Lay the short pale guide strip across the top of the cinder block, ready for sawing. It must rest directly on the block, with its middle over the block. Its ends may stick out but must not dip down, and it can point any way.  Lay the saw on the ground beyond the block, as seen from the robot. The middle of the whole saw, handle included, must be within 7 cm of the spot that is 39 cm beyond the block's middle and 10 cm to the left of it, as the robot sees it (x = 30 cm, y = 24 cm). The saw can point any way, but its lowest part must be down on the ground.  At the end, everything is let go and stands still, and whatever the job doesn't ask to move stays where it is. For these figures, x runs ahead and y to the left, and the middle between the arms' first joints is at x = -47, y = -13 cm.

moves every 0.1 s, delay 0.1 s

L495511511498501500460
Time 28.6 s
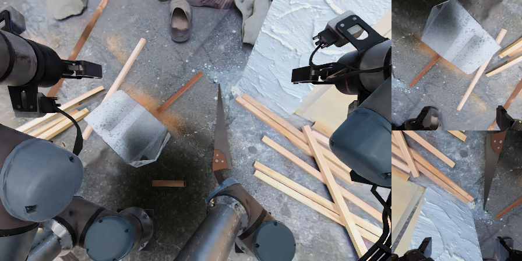C571 R567606320498588547400497501088 L429606322501588548400501501088

L491522521497502501460
L483540538493505502460
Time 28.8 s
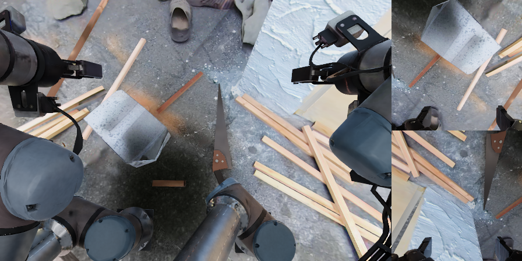C571 R567606320498588547400497501088 L429607323501588547400501501088

L477554551490507502490
L473565561487510503467
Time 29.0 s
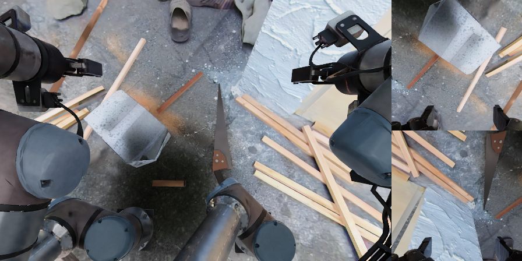C571 R567606320498588547400497501088 L427612328502590544400500503066

L469572567484512503482
L468574570482514503500
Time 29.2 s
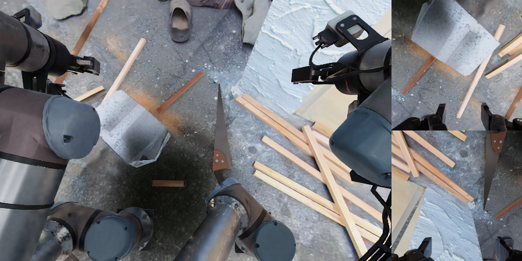C571 R567606320498588547400497501088 L425618334502592540400499506050

L467576570481515504500
L468579569480515504500
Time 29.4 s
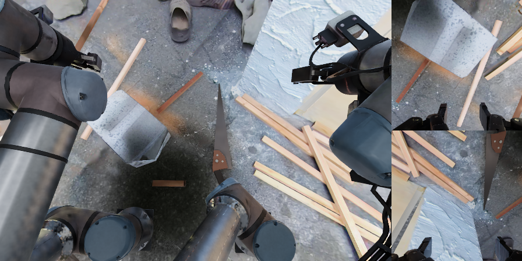C571 R567606320498588547400497501088 L421627342503594533401499512048

L468581568480515504500
L470584565480515504500
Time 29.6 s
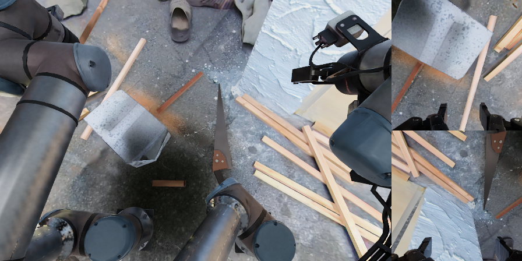C571 R567606320498588547400497501088 L417636351503597525402498518048

L471587562481515504500
L474591556483513503500
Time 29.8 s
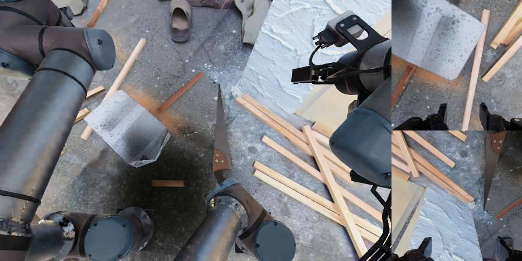C571 R567606320498588547400497501088 L413649361502599515403498526048

L476594552484512503500
L480594542488509502500
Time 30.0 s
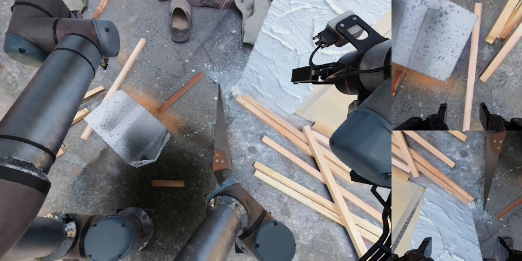C571 R567606320498588547400497501088 L410657366502600509405499530048

L483592535492506502500
L488579523495504501500
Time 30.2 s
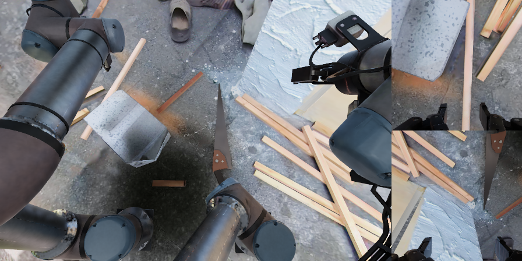C571 R567606320498588547400497501088 L407671372501600502406500535048

L492567515498502501500
L496551508
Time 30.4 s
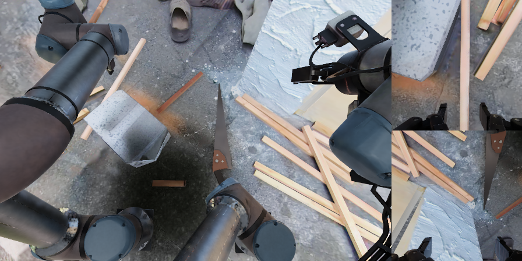C571 R567606320498588547400497501088 L406678375500600501407500536048

L498540503
L499526501
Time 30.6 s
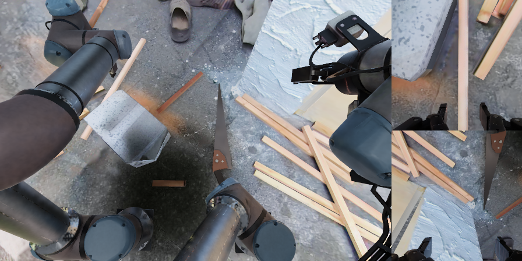C571 R567606320498588547400497501088 L406685376500600501407500537048

L499516500
L499509500
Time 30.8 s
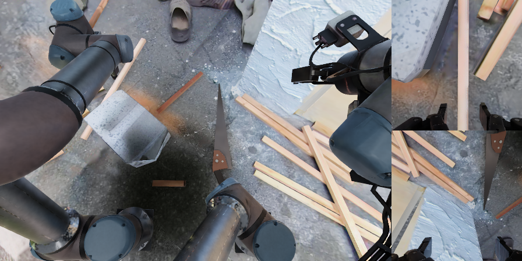C571 R567606320498588547400497501088 L406688376500600501407500537048

L499505499
L499502499
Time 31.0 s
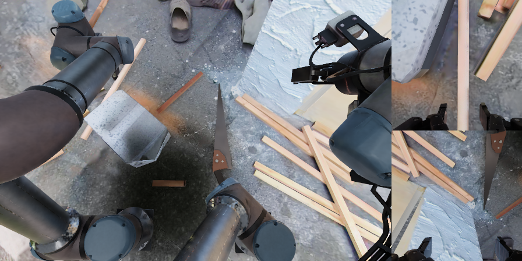C571 R567606320498588547400497501088 L406690376500600501407500537048

hold
hold
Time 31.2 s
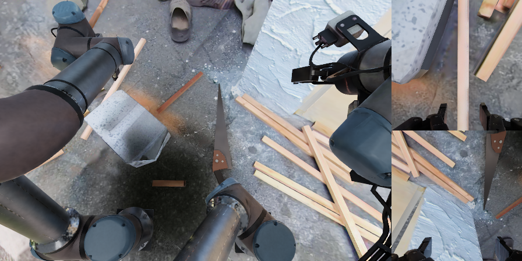C571 R567606320498588547400497501088 L405690376500600501407500537048

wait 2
L499512500
L499525501
L498539501
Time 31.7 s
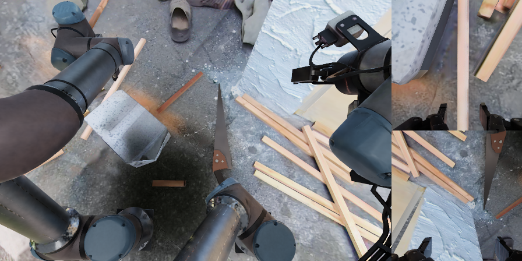C571 R567606320498588547400497501088 L405692376500600501407500537048

L498549501
L498547501
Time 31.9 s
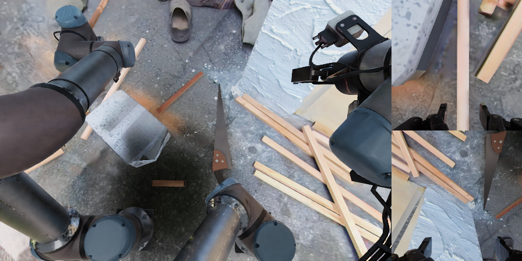C571 R567606320498588547400497501088 L405695376500600500407500537048

L499543500
L500534500
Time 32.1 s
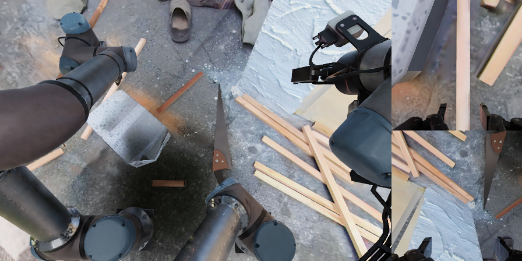C571 R567606320498588547400497501088 L405703376500600500407500537048

L500526500
L500517500
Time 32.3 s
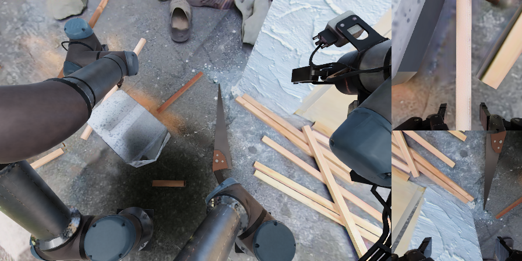C571 R567606320498588547400497501088 L405707376500600500407500537048

L500510500
L500506500
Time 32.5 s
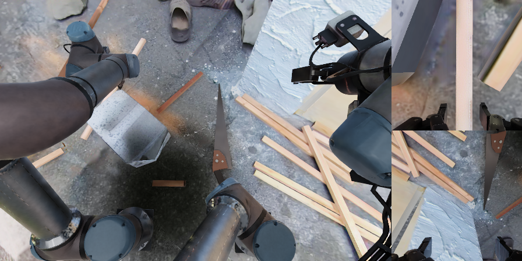C571 R567606320498588547400497501088 L405708376500600500407500537048

L500503500
hold
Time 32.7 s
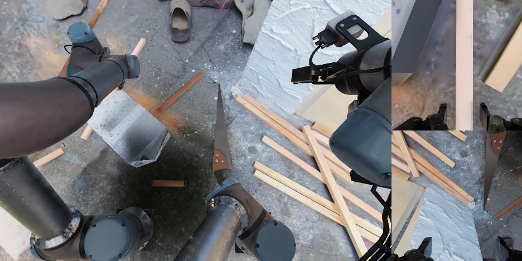C571 R567606320498588547400497501088 L405709376500600500407500537048

hold
hold
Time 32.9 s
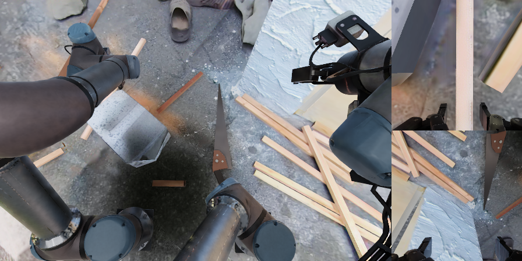C571 R567606320498588547400497501088 L405709376500600500407500537048

hold
L500499500499500500460
L500499500499501500460
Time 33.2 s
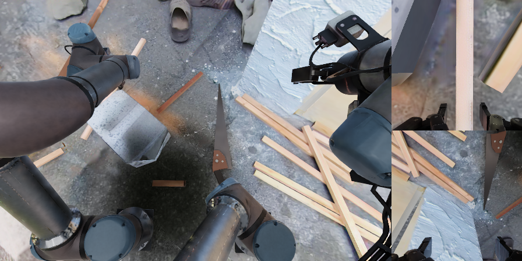C571 R567606320498588547400497501088 L405709376500600500407500537048

L500499501499501500460
L500499502
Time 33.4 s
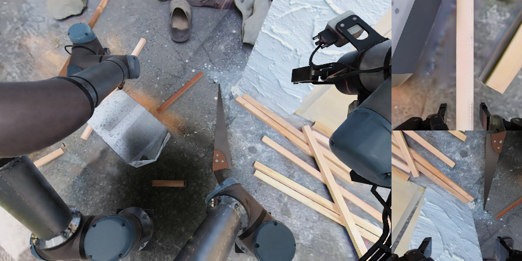C571 R567606320498588547400497501088 L405709376500600500407500537041

L500499502500500500460
L501500502500500500474
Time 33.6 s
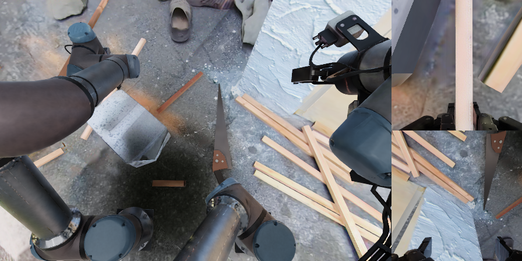C571 R567606320498588547400497501088 L405709376500600500407500537023

L500490502500500500477
L500480502500500500477
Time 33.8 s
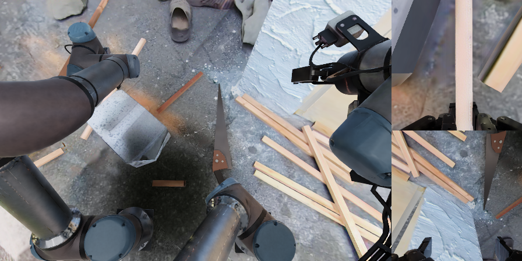C571 R567606320498588547400497501088 L405709376500600500407500537023

L498459502500500500477
L497439503
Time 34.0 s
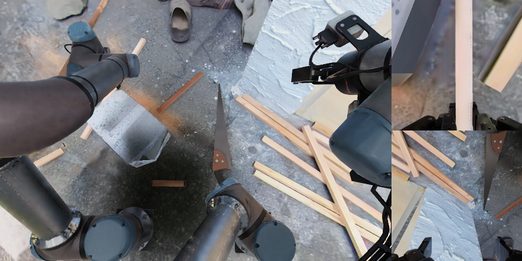C571 R567606320498588547400497501088 L405708376500600499407500537023

L496427503
L496420503
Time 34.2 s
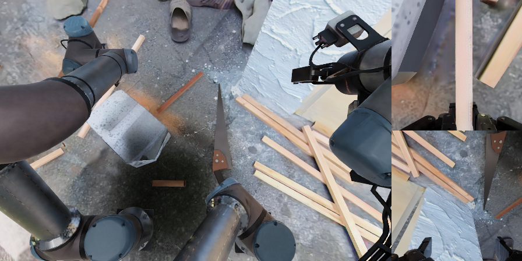C571 R567606320498588547400497501088 L404702376500600499407500537023

L496427503
L497436502
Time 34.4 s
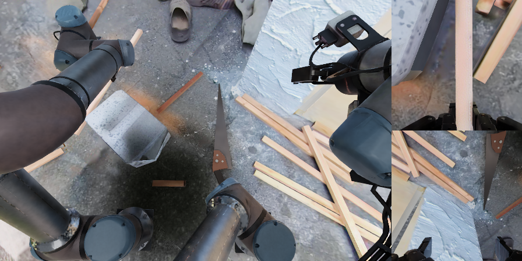C571 R567606320498588547400497501088 L404690377500600499407500537023

L498450502
L498461501
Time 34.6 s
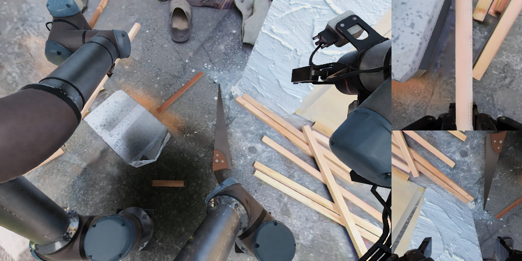C571 R567606320498588547400497501088 L403683377500600499407500537023

L499474501
L499483501
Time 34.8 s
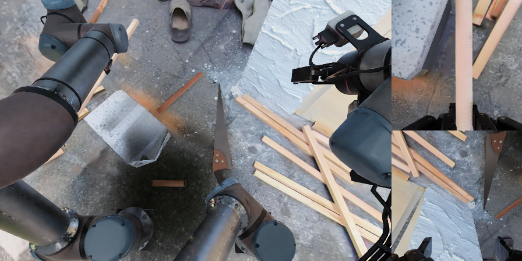C571 R567606320498588547400497501088 L403679377500600499407500537023

L499489501
L500493501
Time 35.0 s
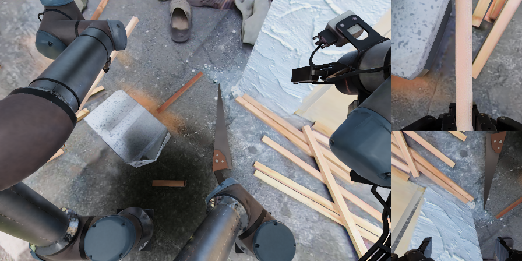C571 R567606320498588547400497501088 L403678377500600499407500537023

L500496501
L500498501
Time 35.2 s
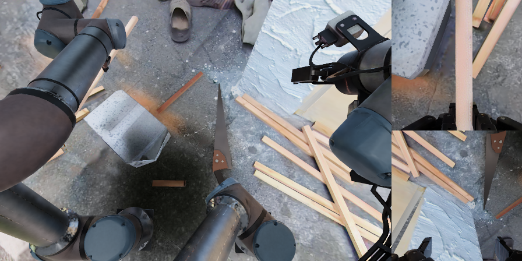C571 R567606320498588547400497501088 L403677377500600499407500537023

hold
hold
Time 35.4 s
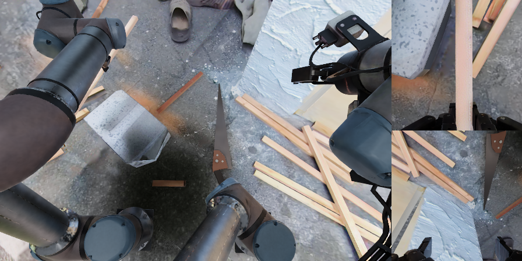C571 R567606320498588547400497501088 L403677377500600499407500537023

hold
L508499484501504500490
L516499467501507500490
L525500446500514500490
L533501432500520500490
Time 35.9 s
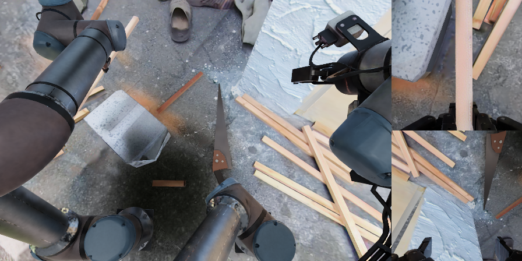C571 R567606320498588547400497501088 L404676374500600500408500540023

L535501425500525500490
L536502422500527499490
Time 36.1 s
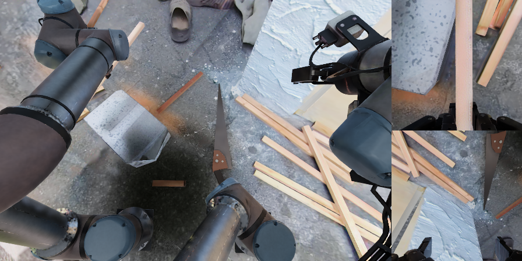C571 R567606320498588547400497501088 L409676364500600500413500549023

L537502420500529499490
L537502419500529499490
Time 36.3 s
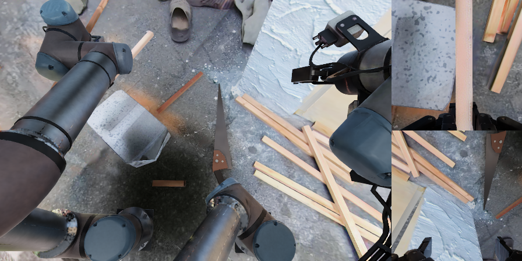C571 R567606320498588547400497501088 L413676355500600500419500558023

L540502413500528500490
L543503408500526500490
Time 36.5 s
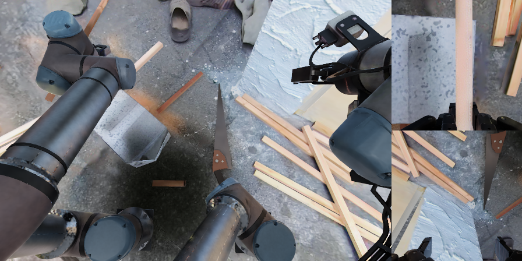C571 R567606320498588547400497501088 L418676345500600500427500568023

L539510416500519500490
L534517426500513500490
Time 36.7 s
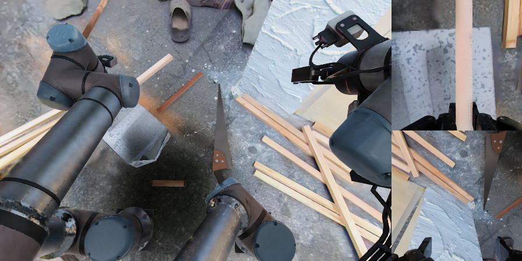C571 R567606320498588547400497501088 L422676337500600500432500574023

L524523446500507500490
L516526464500504500490
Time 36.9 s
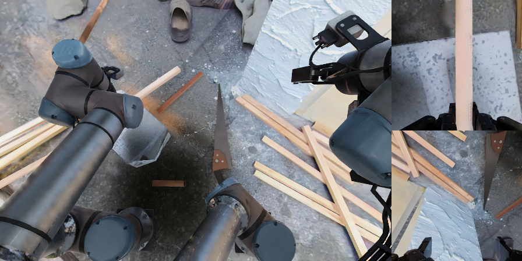C571 R567606320498588547400497501088 L427678326500600500438500578023

L509524478
L505521488
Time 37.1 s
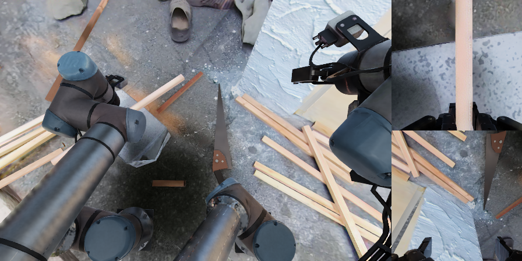C571 R567606320498588547400497501088 L429681322500600501439500579023

L502515494
L501510497
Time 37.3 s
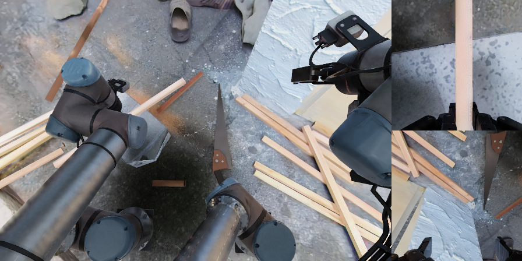C571 R567606320498588547400497501088 L429683321501600501439500579023

L501506498
L500504498
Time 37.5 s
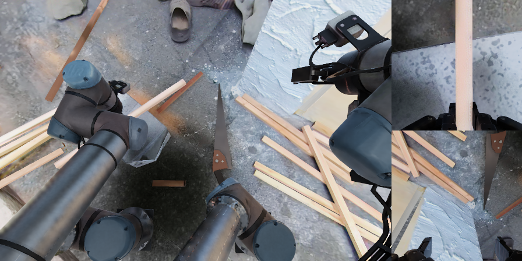C571 R567606320498588547400497501088 L429684321501600501439500579023

L500503498
L500502498
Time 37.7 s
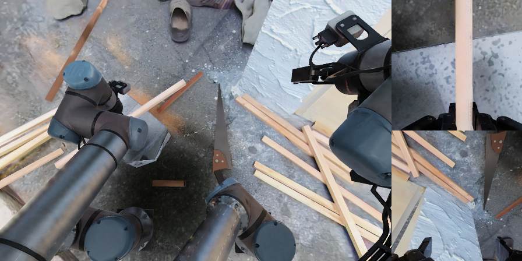C571 R567606320498588547400497501088 L429685321500600501439500579023

L500502499
L500502499
L500502499
L500502499
L500502499
L500502499
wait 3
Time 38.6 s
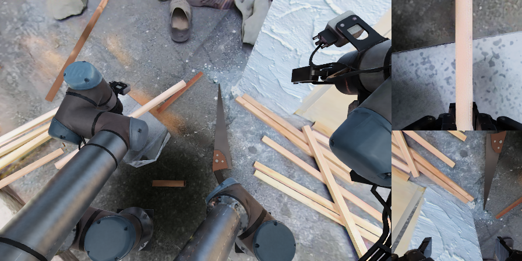C571 R567606320498588547400497501088 L429685321500600500439500579023

L501499500500500500525
L501499500500500500525
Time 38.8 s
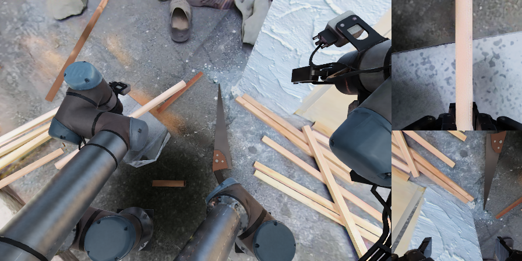C571 R567606320498588547400497501088 L429685321500600500439500579023

L501498500500500500525
L500498500500500500525
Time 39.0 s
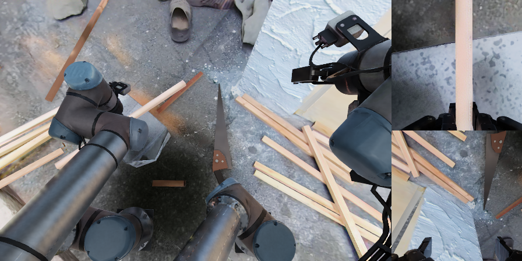C571 R567606320498588547400497501088 L429685321500600500439500579023

L500485500500500500525
L500472500500500500510
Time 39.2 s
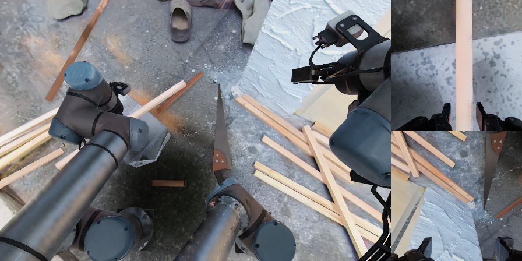C571 R567606320498588547400497501088 L429685321500600500439500579043

L495447499
L489427497
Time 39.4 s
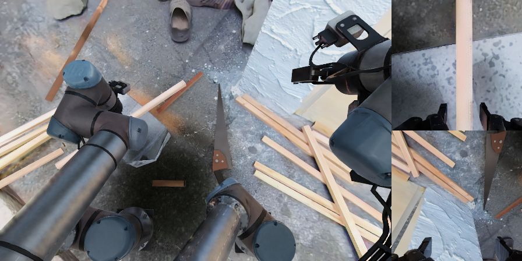C571 R567606320498588547400497501088 L429682320500600500439500579048

L472417492
L457412487
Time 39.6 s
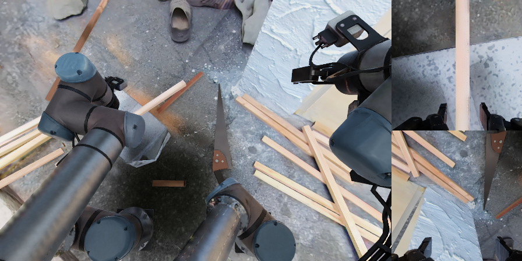C571 R567606320498588547400497501088 L428675320500600500439500579048

L444420482
L435428478
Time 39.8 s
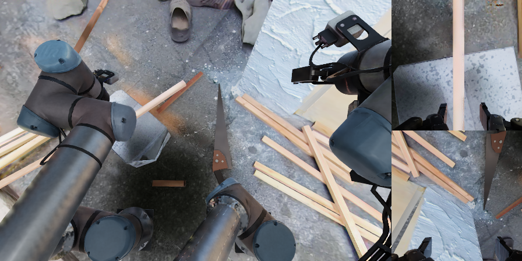C571 R567606320498588547400497501088 L424665319500600500439500579048

L440442479
L447454482
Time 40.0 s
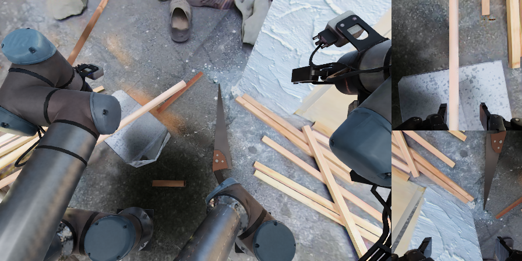C571 R567606320498588547400497501088 L414654316500600500439500579048

L459465486
L468474489
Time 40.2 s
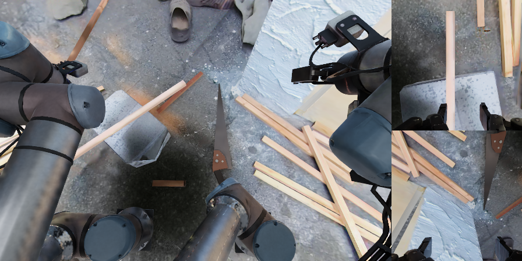C571 R567606320498588547400497501088 L408649314500600500439500579048

L479482493
L487489496
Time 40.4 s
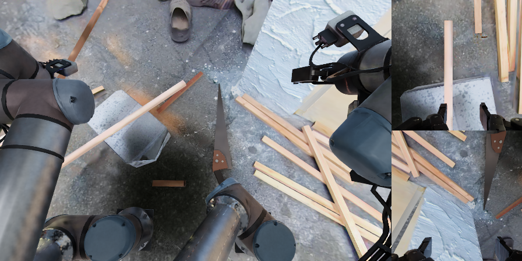C571 R567606320498588547400497501088 L405646313500600500439500579048

L493493498
L496496499
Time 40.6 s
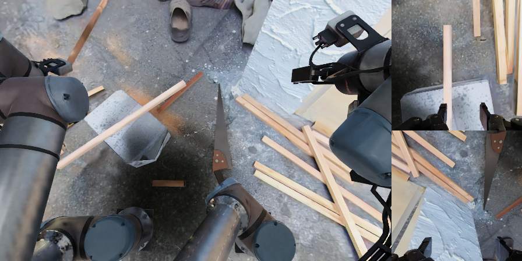C571 R567606320498588547400497501088 L404646312500600500439500579048

L498497499
L499497500
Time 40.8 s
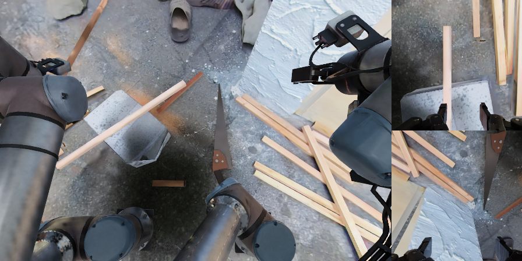C571 R567606320498588547400497501088 L403645312500600500439500579048

L499498500
L500497500
L500498500
L500498500
L500498500
L500498500
L499498500
L500498500
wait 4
R491511491498499500460
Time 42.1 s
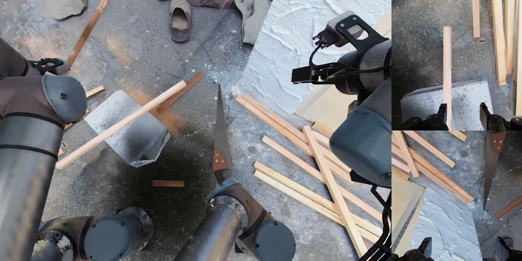C571 R567606320498588547400497501088 L403645312500600500439500579048

R482523482497497499460
R468541468493495498460
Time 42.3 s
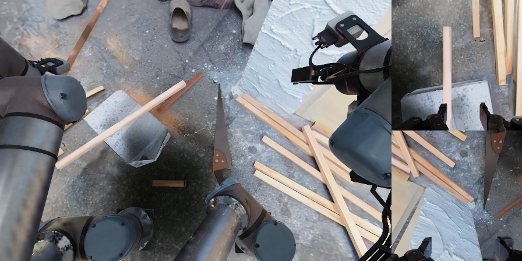C571 R566607319498589546400497501088 L403645312500600500439500579048

R457555456490492498490
R449565448487489497473
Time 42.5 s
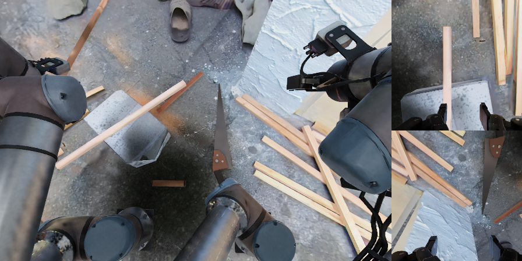C571 R563610317498589545400498499067 L403645312500600500439500579048

R445572443484487496488
R443575440482485496500
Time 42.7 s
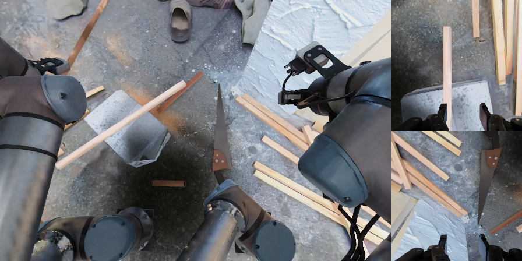C571 R556620309497592539400499494048 L403645312500600500439500579048

R443577439481484495500
R444579439480484495500
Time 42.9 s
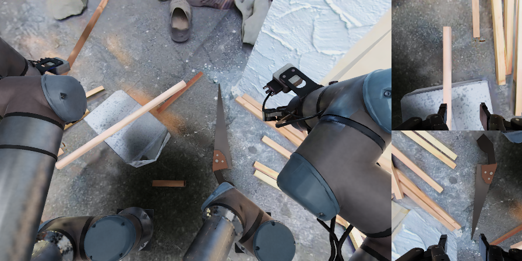C571 R550627304496594533401500489048 L403645312500600500439500579048

R445581440480484495500
R447584442480484495500
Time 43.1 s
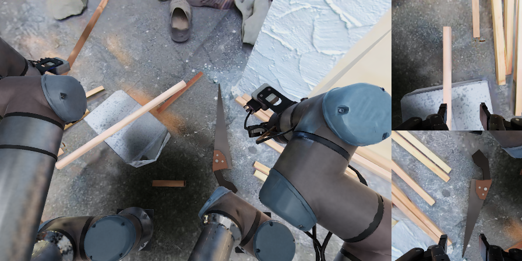C571 R543636297496597525402501482048 L403645312500600500439500579048

R449586444481484495500
R453590449483486495500
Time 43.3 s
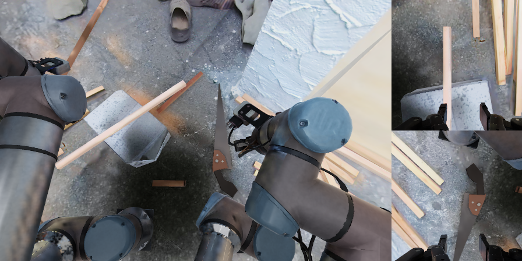C571 R535649288497599514403501474048 L403645312500600500439500579048

R457594452484487495500
R465595460488490496500
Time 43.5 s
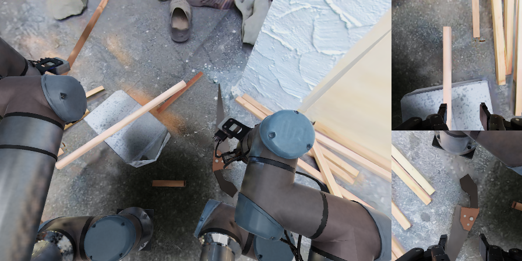C571 R529660282498600507405501468048 L403645312500600500439500579048

R471594467492493497500
R480582476495496498500
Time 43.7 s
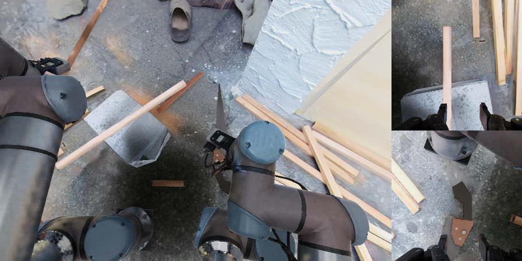C571 R525671277500600502407500464048 L403645312500600500439500579048

R487570484497498499500
R493554490
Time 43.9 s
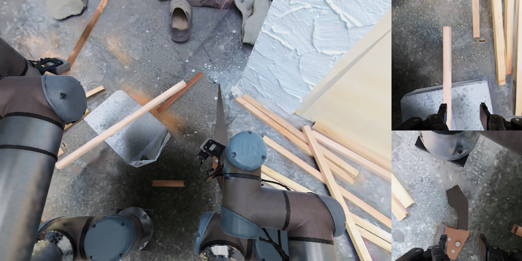C571 R523681275500600501407500463048 L403645312500600500439500579048

R497541494
R499527497
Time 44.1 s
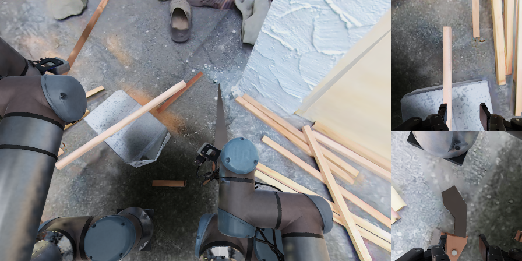C571 R522687274500600500407500462048 L403645312500600500439500579048

R499516498
R500509499
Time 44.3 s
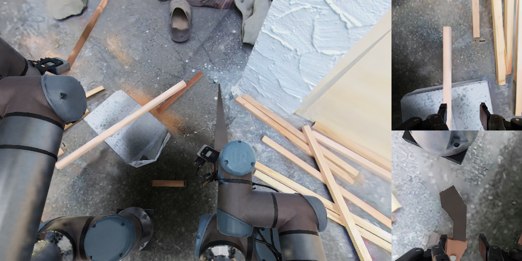C571 R522690274500600500407500462048 L403645312500600500439500579048

R500504499
R500502500
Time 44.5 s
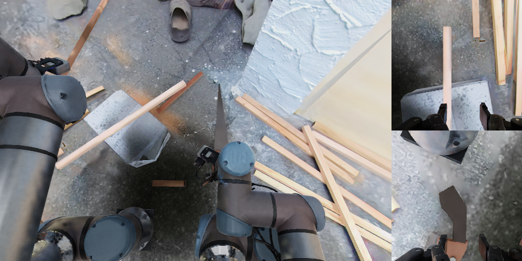C571 R522691274500600500407500462048 L403645312500600500439500579048

hold
hold
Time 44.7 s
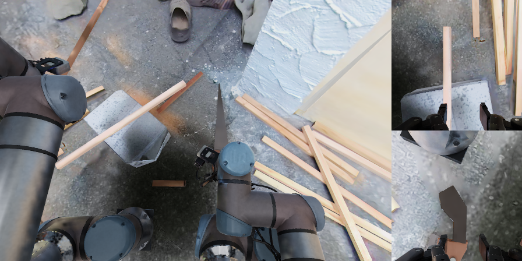C571 R522691274500600500407500462048 L403645312500600500439500579048

R500514499
R501527498
R501539498500499500500
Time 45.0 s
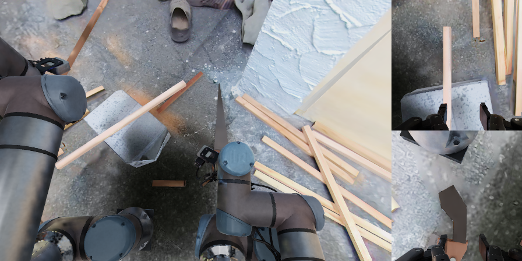C571 R522693274500600500407500462048 L403645312500600500439500579048

R501547498
R501545498
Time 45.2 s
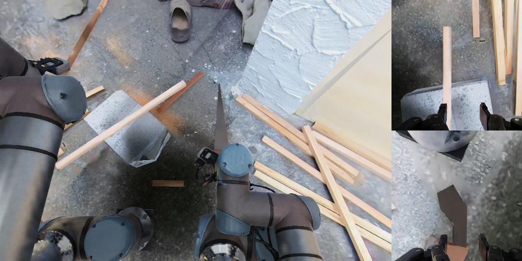C571 R522698274500600500407500462048 L403645312500600500439500579048

R501540498
R500532498
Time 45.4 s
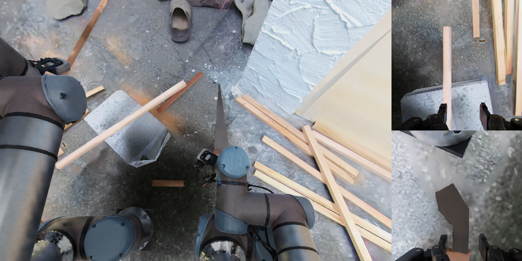C571 R522702273500600500408500462048 L403645312500600500439500579048

R500525499
R500516499
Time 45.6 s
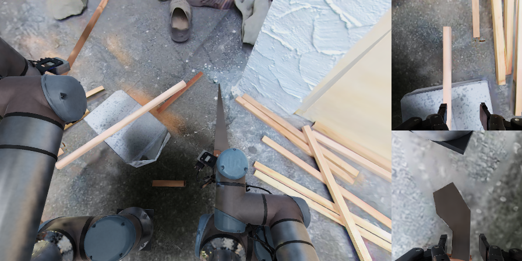C571 R522707273500600500408500462048 L403645312500600500439500579048

R500510499
R500505499
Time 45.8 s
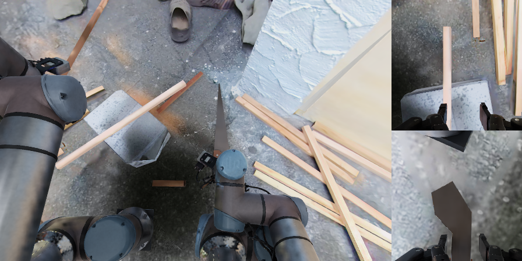C571 R522708273500600500408500462048 L403645312500600500439500579048

R500503500
hold
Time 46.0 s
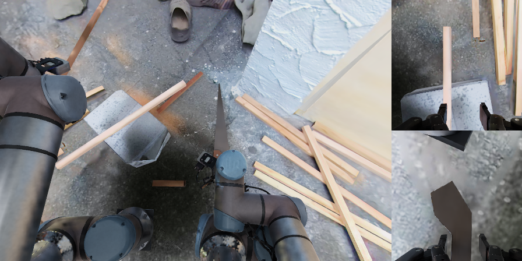C571 R522709273500600500408500462048 L403645312500600500439500579048

hold
hold
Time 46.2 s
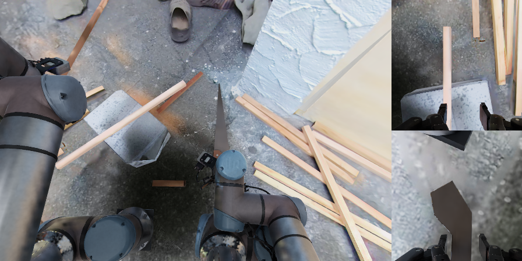C571 R522709273500600500408500462048 L403645312500600500439500579048

hold
hold
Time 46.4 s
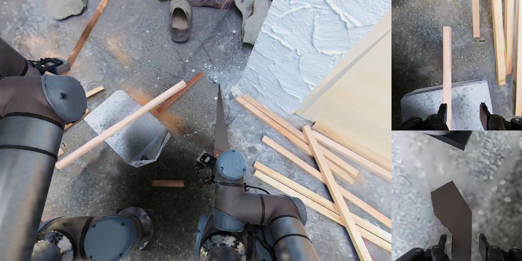C571 R522709273500600500408500462048 L403645312500600500439500579048

hold
R500500499500499500460
R500500500500500500460
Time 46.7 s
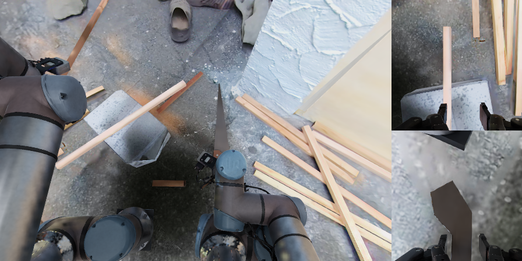C571 R522709273500600500408500462048 L403645312500600500439500579048

R500500500500500500460
hold
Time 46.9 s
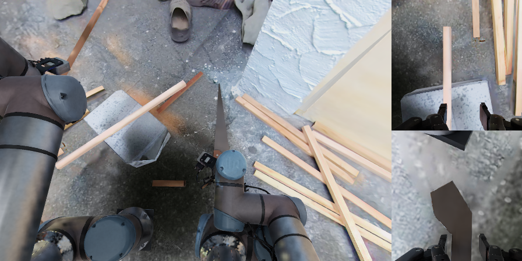C571 R522709273500600500408500461041 L403645312500600500439500579048

R500500501500500500466
R500500501500500500471
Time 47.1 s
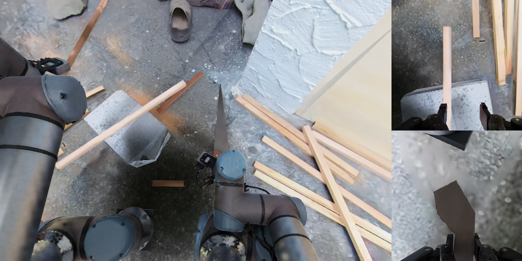C571 R522709273500600500408500461029 L403645312500600500439500579048

R500491501500500500471
R500482501500500500471
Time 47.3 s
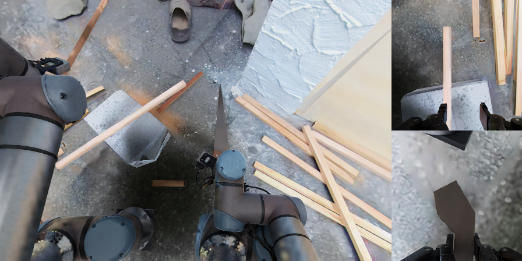C571 R522709273500600500408500461029 L403645312500600500439500579048

R500468501
R500457501
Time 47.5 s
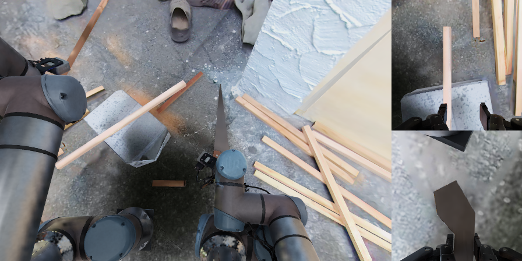C571 R522707273500600499408500461029 L403645312500600500439500579048

R500455501
R500456500
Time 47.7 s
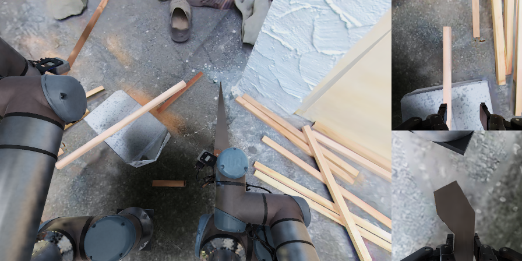C571 R522703273500600499408500461029 L403645312500600500439500579048

R500463500
R500470500
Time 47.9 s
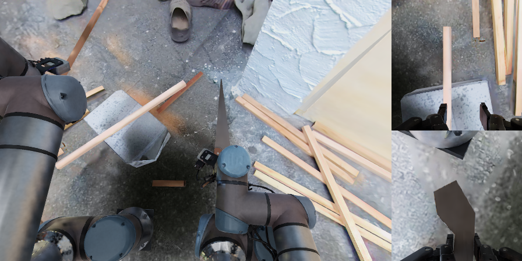C571 R522698273500600499408500461029 L403645312500600500439500579048

R500479500
R500487500
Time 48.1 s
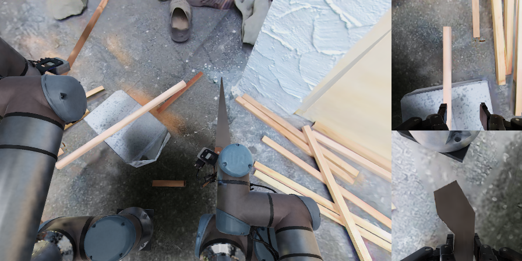C571 R522694273500600499408500461029 L403645312500600500439500579048

R500492501
R500496501
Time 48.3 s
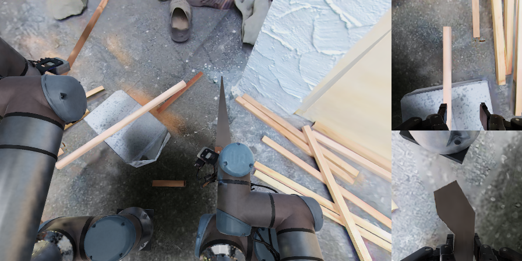C571 R522693273500600499408500461029 L403645312500600500439500579048

R500497501
R500498501
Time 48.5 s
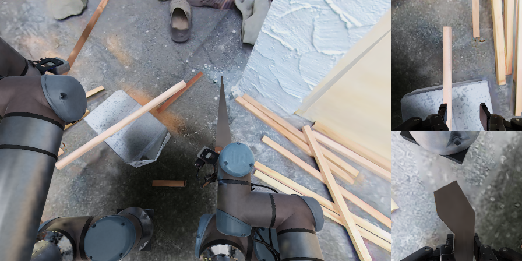C571 R522692273500600499408500461029 L403645312500600500439500579048

R500498501
hold
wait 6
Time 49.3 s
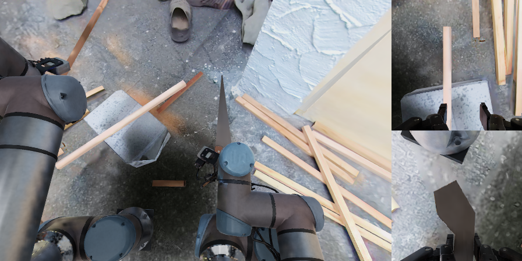C571 R522692273500600500408500461029 L403645312500600500439500579048

R492488510
R483475520
R470459537
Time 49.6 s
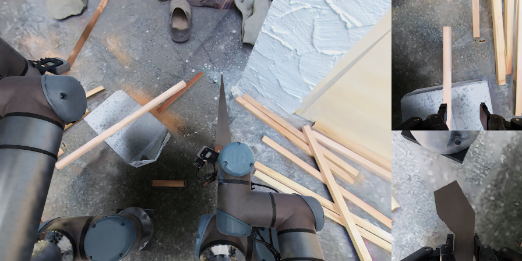C571 R521690275500600500408500461029 L403645312500600500439500579048

R458446551
R447446565500497500490
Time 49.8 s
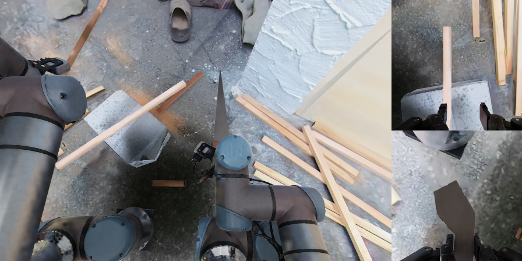C571 R518685279500600500408500461029 L403645312500600500439500579048

R439449575500494500490
R432462582500491500490
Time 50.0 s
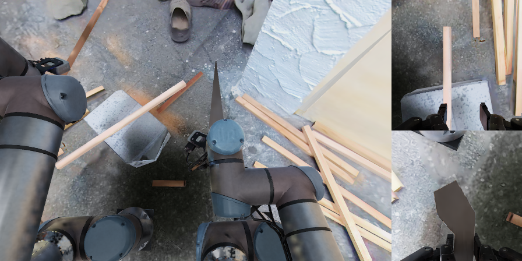C571 R511678287501600500408500460029 L403645312500600500439500579048

R428474588500489500490
R425485591500487500490
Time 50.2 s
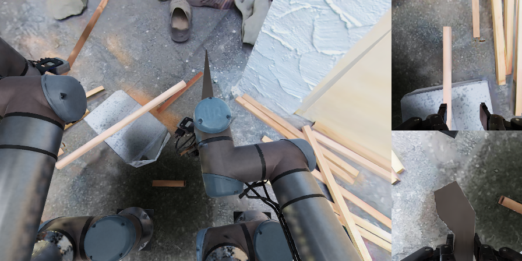C571 R506674295501600500409500458029 L403645312500600500439500579048

R424494592500485500490
R424499593500483500490
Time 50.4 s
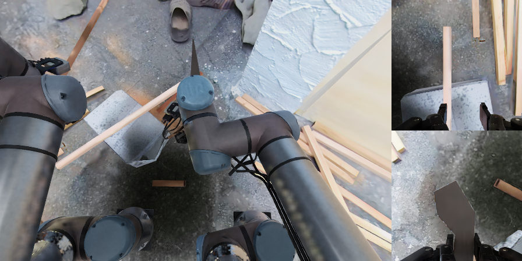C571 R495671308501600500413500452029 L403645312500600500439500579048

R424501593500482500490
R424502593500482500490
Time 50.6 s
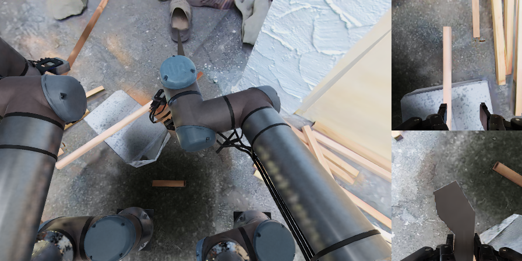C571 R485670320501600500416500445029 L403645312500600500439500579048

R424503593500482500490
R424503592500482500490
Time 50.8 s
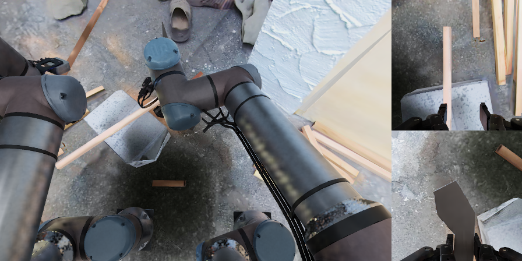C571 R476670331501600500421501439029 L403645312500600500439500579048

R424503592500482500490
R425503592500482500490
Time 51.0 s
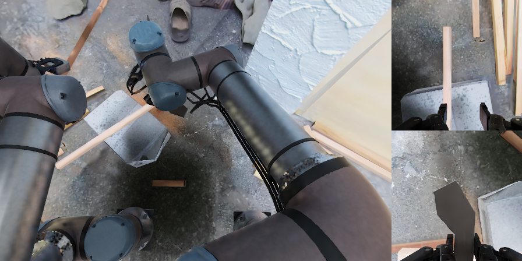C571 R469670340500600500424500435029 L403645312500600500439500579048

R425503593500483500490
R426507592499485500490
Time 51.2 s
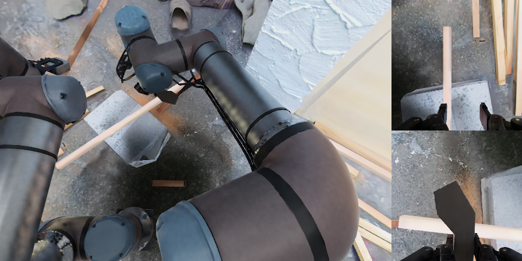C571 R460670351500600500429501429029 L403645312500600500439500579048

R426511592499486500490
R432531584499489500490
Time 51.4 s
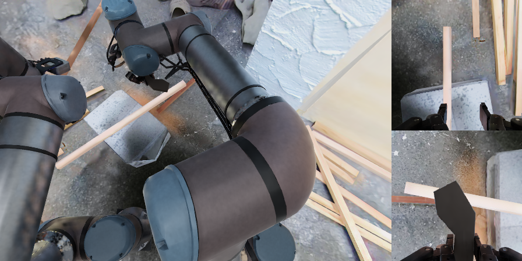C571 R449670365500600500435500424029 L403645312500600500439500579048

R438551576500492500490
R454574556500495500490
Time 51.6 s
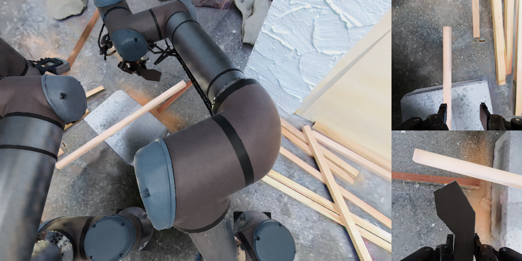C571 R443673373500600500438500422029 L403645312500600500439500579048

R468592538500497500490
R481591522
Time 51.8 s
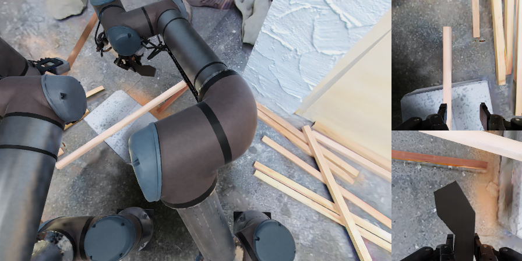C571 R435683382500600500440500420029 L403645312500600500439500579048

R490585512
R495569506
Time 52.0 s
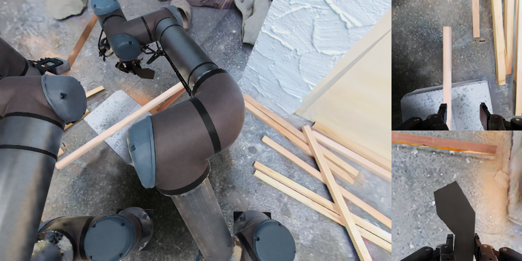C571 R433691384500600500440500420029 L403645312500600500439500579048

R499555502
R500541500
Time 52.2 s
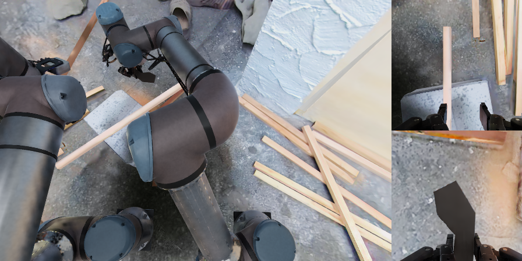C571 R433700385500600500440500420029 L403645312500600500439500579048

R500530499
R501520499
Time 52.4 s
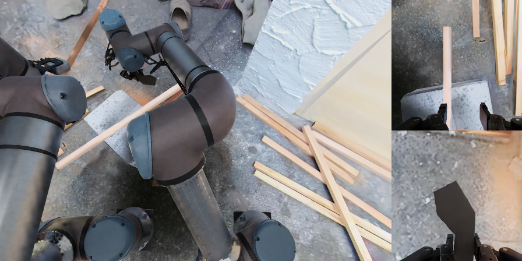C571 R432706385500600500441500420029 L403645312500600500439500579048

R501513499
R501509499
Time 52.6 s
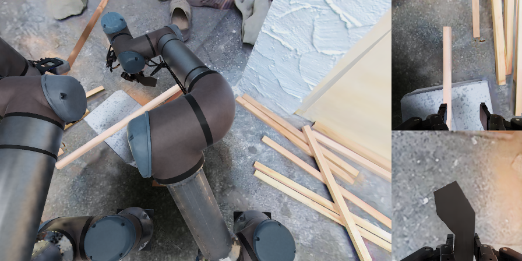C571 R432707385500600500441500420029 L403645312500600500439500579048

R501506499
R500504499
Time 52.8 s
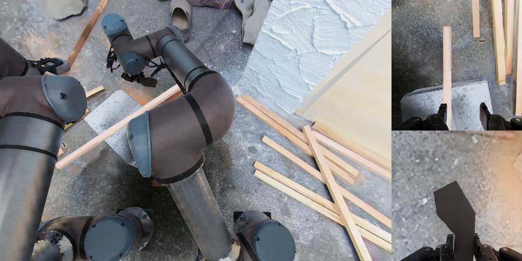C571 R432708385500600500441500420029 L403645312500600500439500579048

R500503499
hold
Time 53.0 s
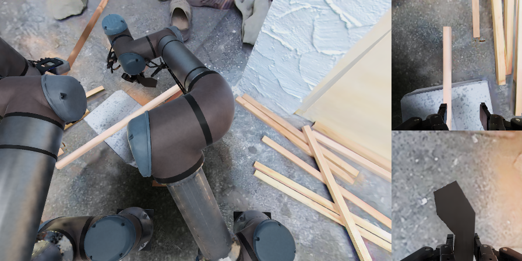C571 R433709385500600500441500420029 L403645312500600500439500579048

hold
R500501500500500500518
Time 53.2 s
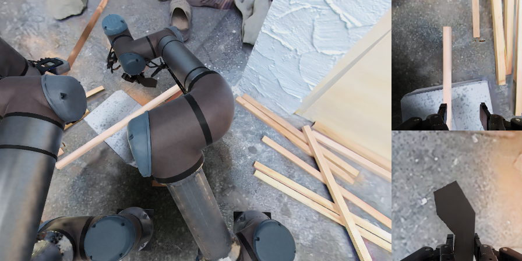C571 R432709385500600500441500420029 L403645312500600500439500579048

R500501500500500500518
R500500500500500500518
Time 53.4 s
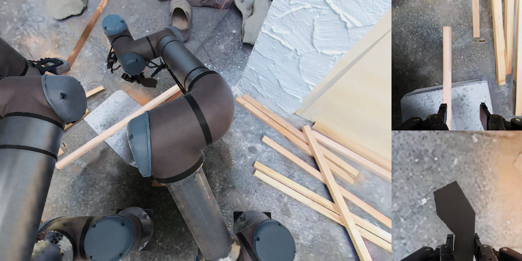C571 R432709385500600500441500420029 L403645312500600500439500579048

R501500500500500500518
R501486499500500500515
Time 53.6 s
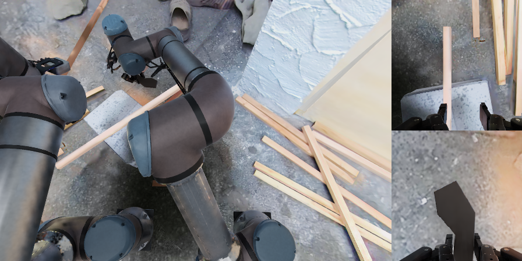C571 R432709385500600500441500420047 L403645312500600500439500579048

R501472499
R501445497502500503500
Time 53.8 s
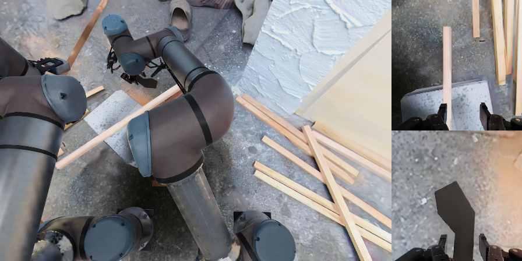C571 R433708385500600500441500420047 L403645312500600500439500579048

R501420495505500507500
R501407491509500513500
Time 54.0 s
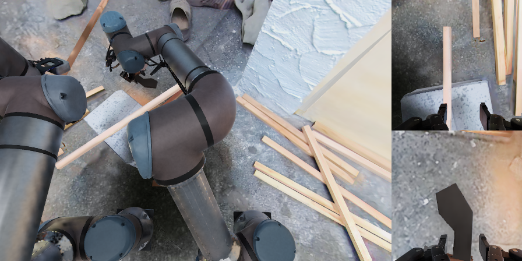C571 R432703385500600501441500420047 L403645312500600500439500579048

R503401486512500517500
R503411486512500517500
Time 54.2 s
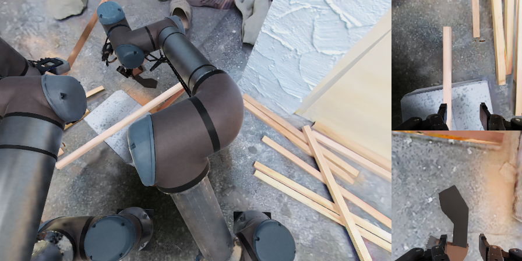C571 R433690383493600505441500420047 L403645312500600500439500579048

R503423485511500515500
R503441488508500511500
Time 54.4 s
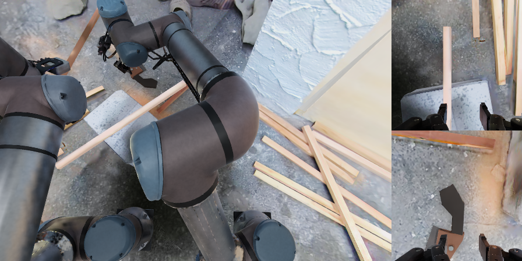C571 R433681382488599509441500420047 L403645312500600500439500579048

R503456490506500508500
R502471493504500505500
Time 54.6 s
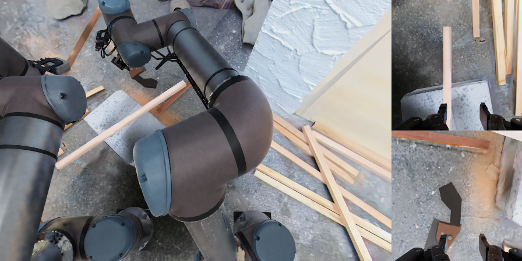C571 R433674381483598513441500420047 L403645312500600500439500579048

R502482496502500503500
R501490498
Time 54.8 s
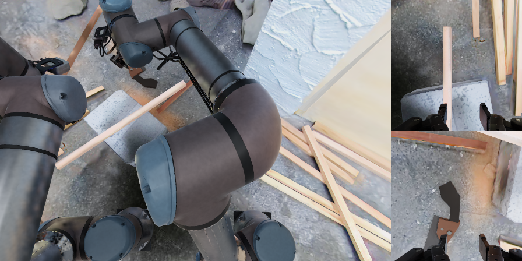C571 R433670380480597514441500420047 L403645312500600500439500579048

R501494499
R501497500
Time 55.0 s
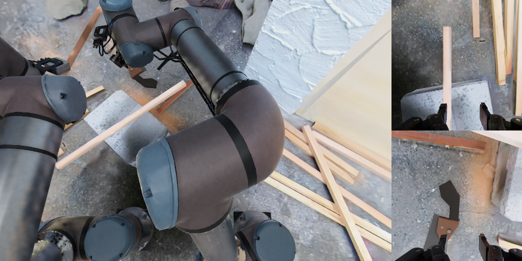C571 R433668379479597515441500420047 L403645312500600500439500579048

R501498500
hold
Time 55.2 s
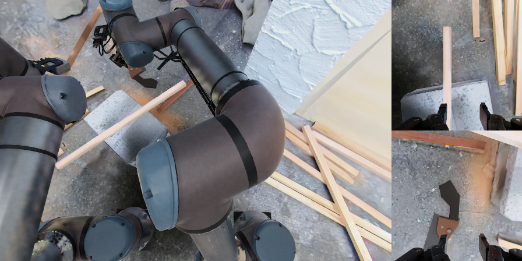C571 R433668379479597515441500420047 L403645312500600500439500579048

hold
hold
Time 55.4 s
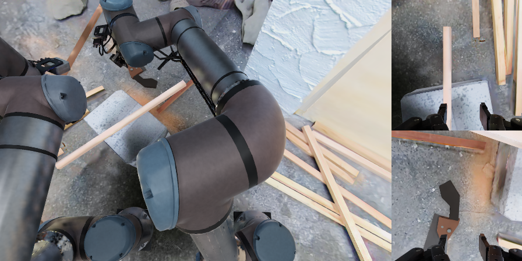C571 R433668379479597515441500420047 L403645312500600500439500579048

hold
hold
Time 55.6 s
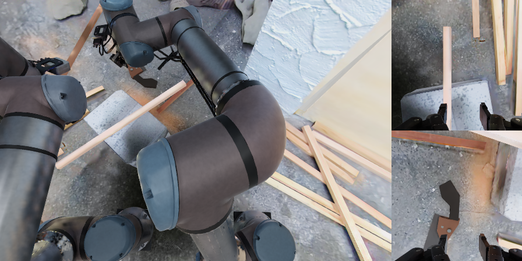C571 R434668379479597515441500420047 L403645312500600500439500579048

hold
hold
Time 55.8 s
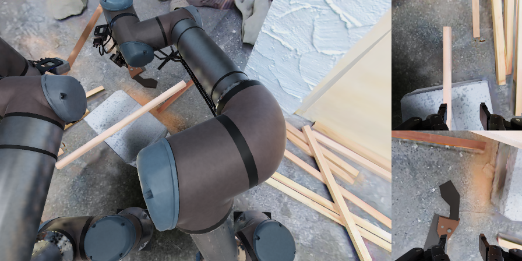C571 R434668379479597515441500420047 L403645312500600500439500579048

hold
hold
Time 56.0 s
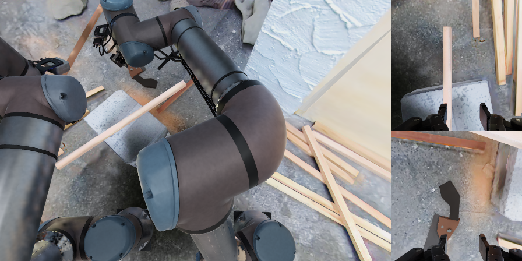C571 R434668379479597515441500420047 L403645312500600500439500579048

hold
hold
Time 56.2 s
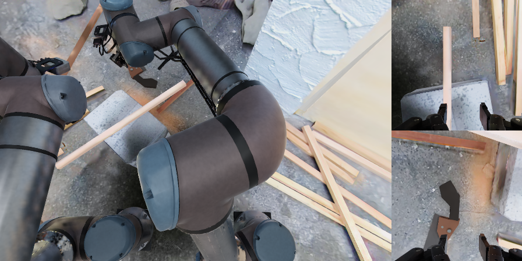C571 R434668379479597515441500420047 L403645312500600500439500579048

hold
hold
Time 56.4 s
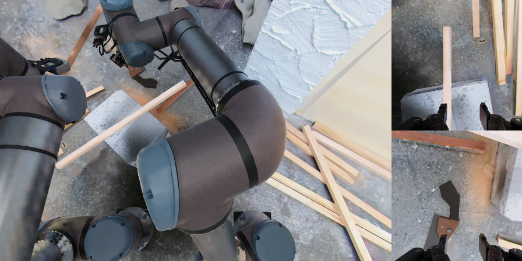C571 R434668379479597515441500420047 L403645312500600500439500579048

done
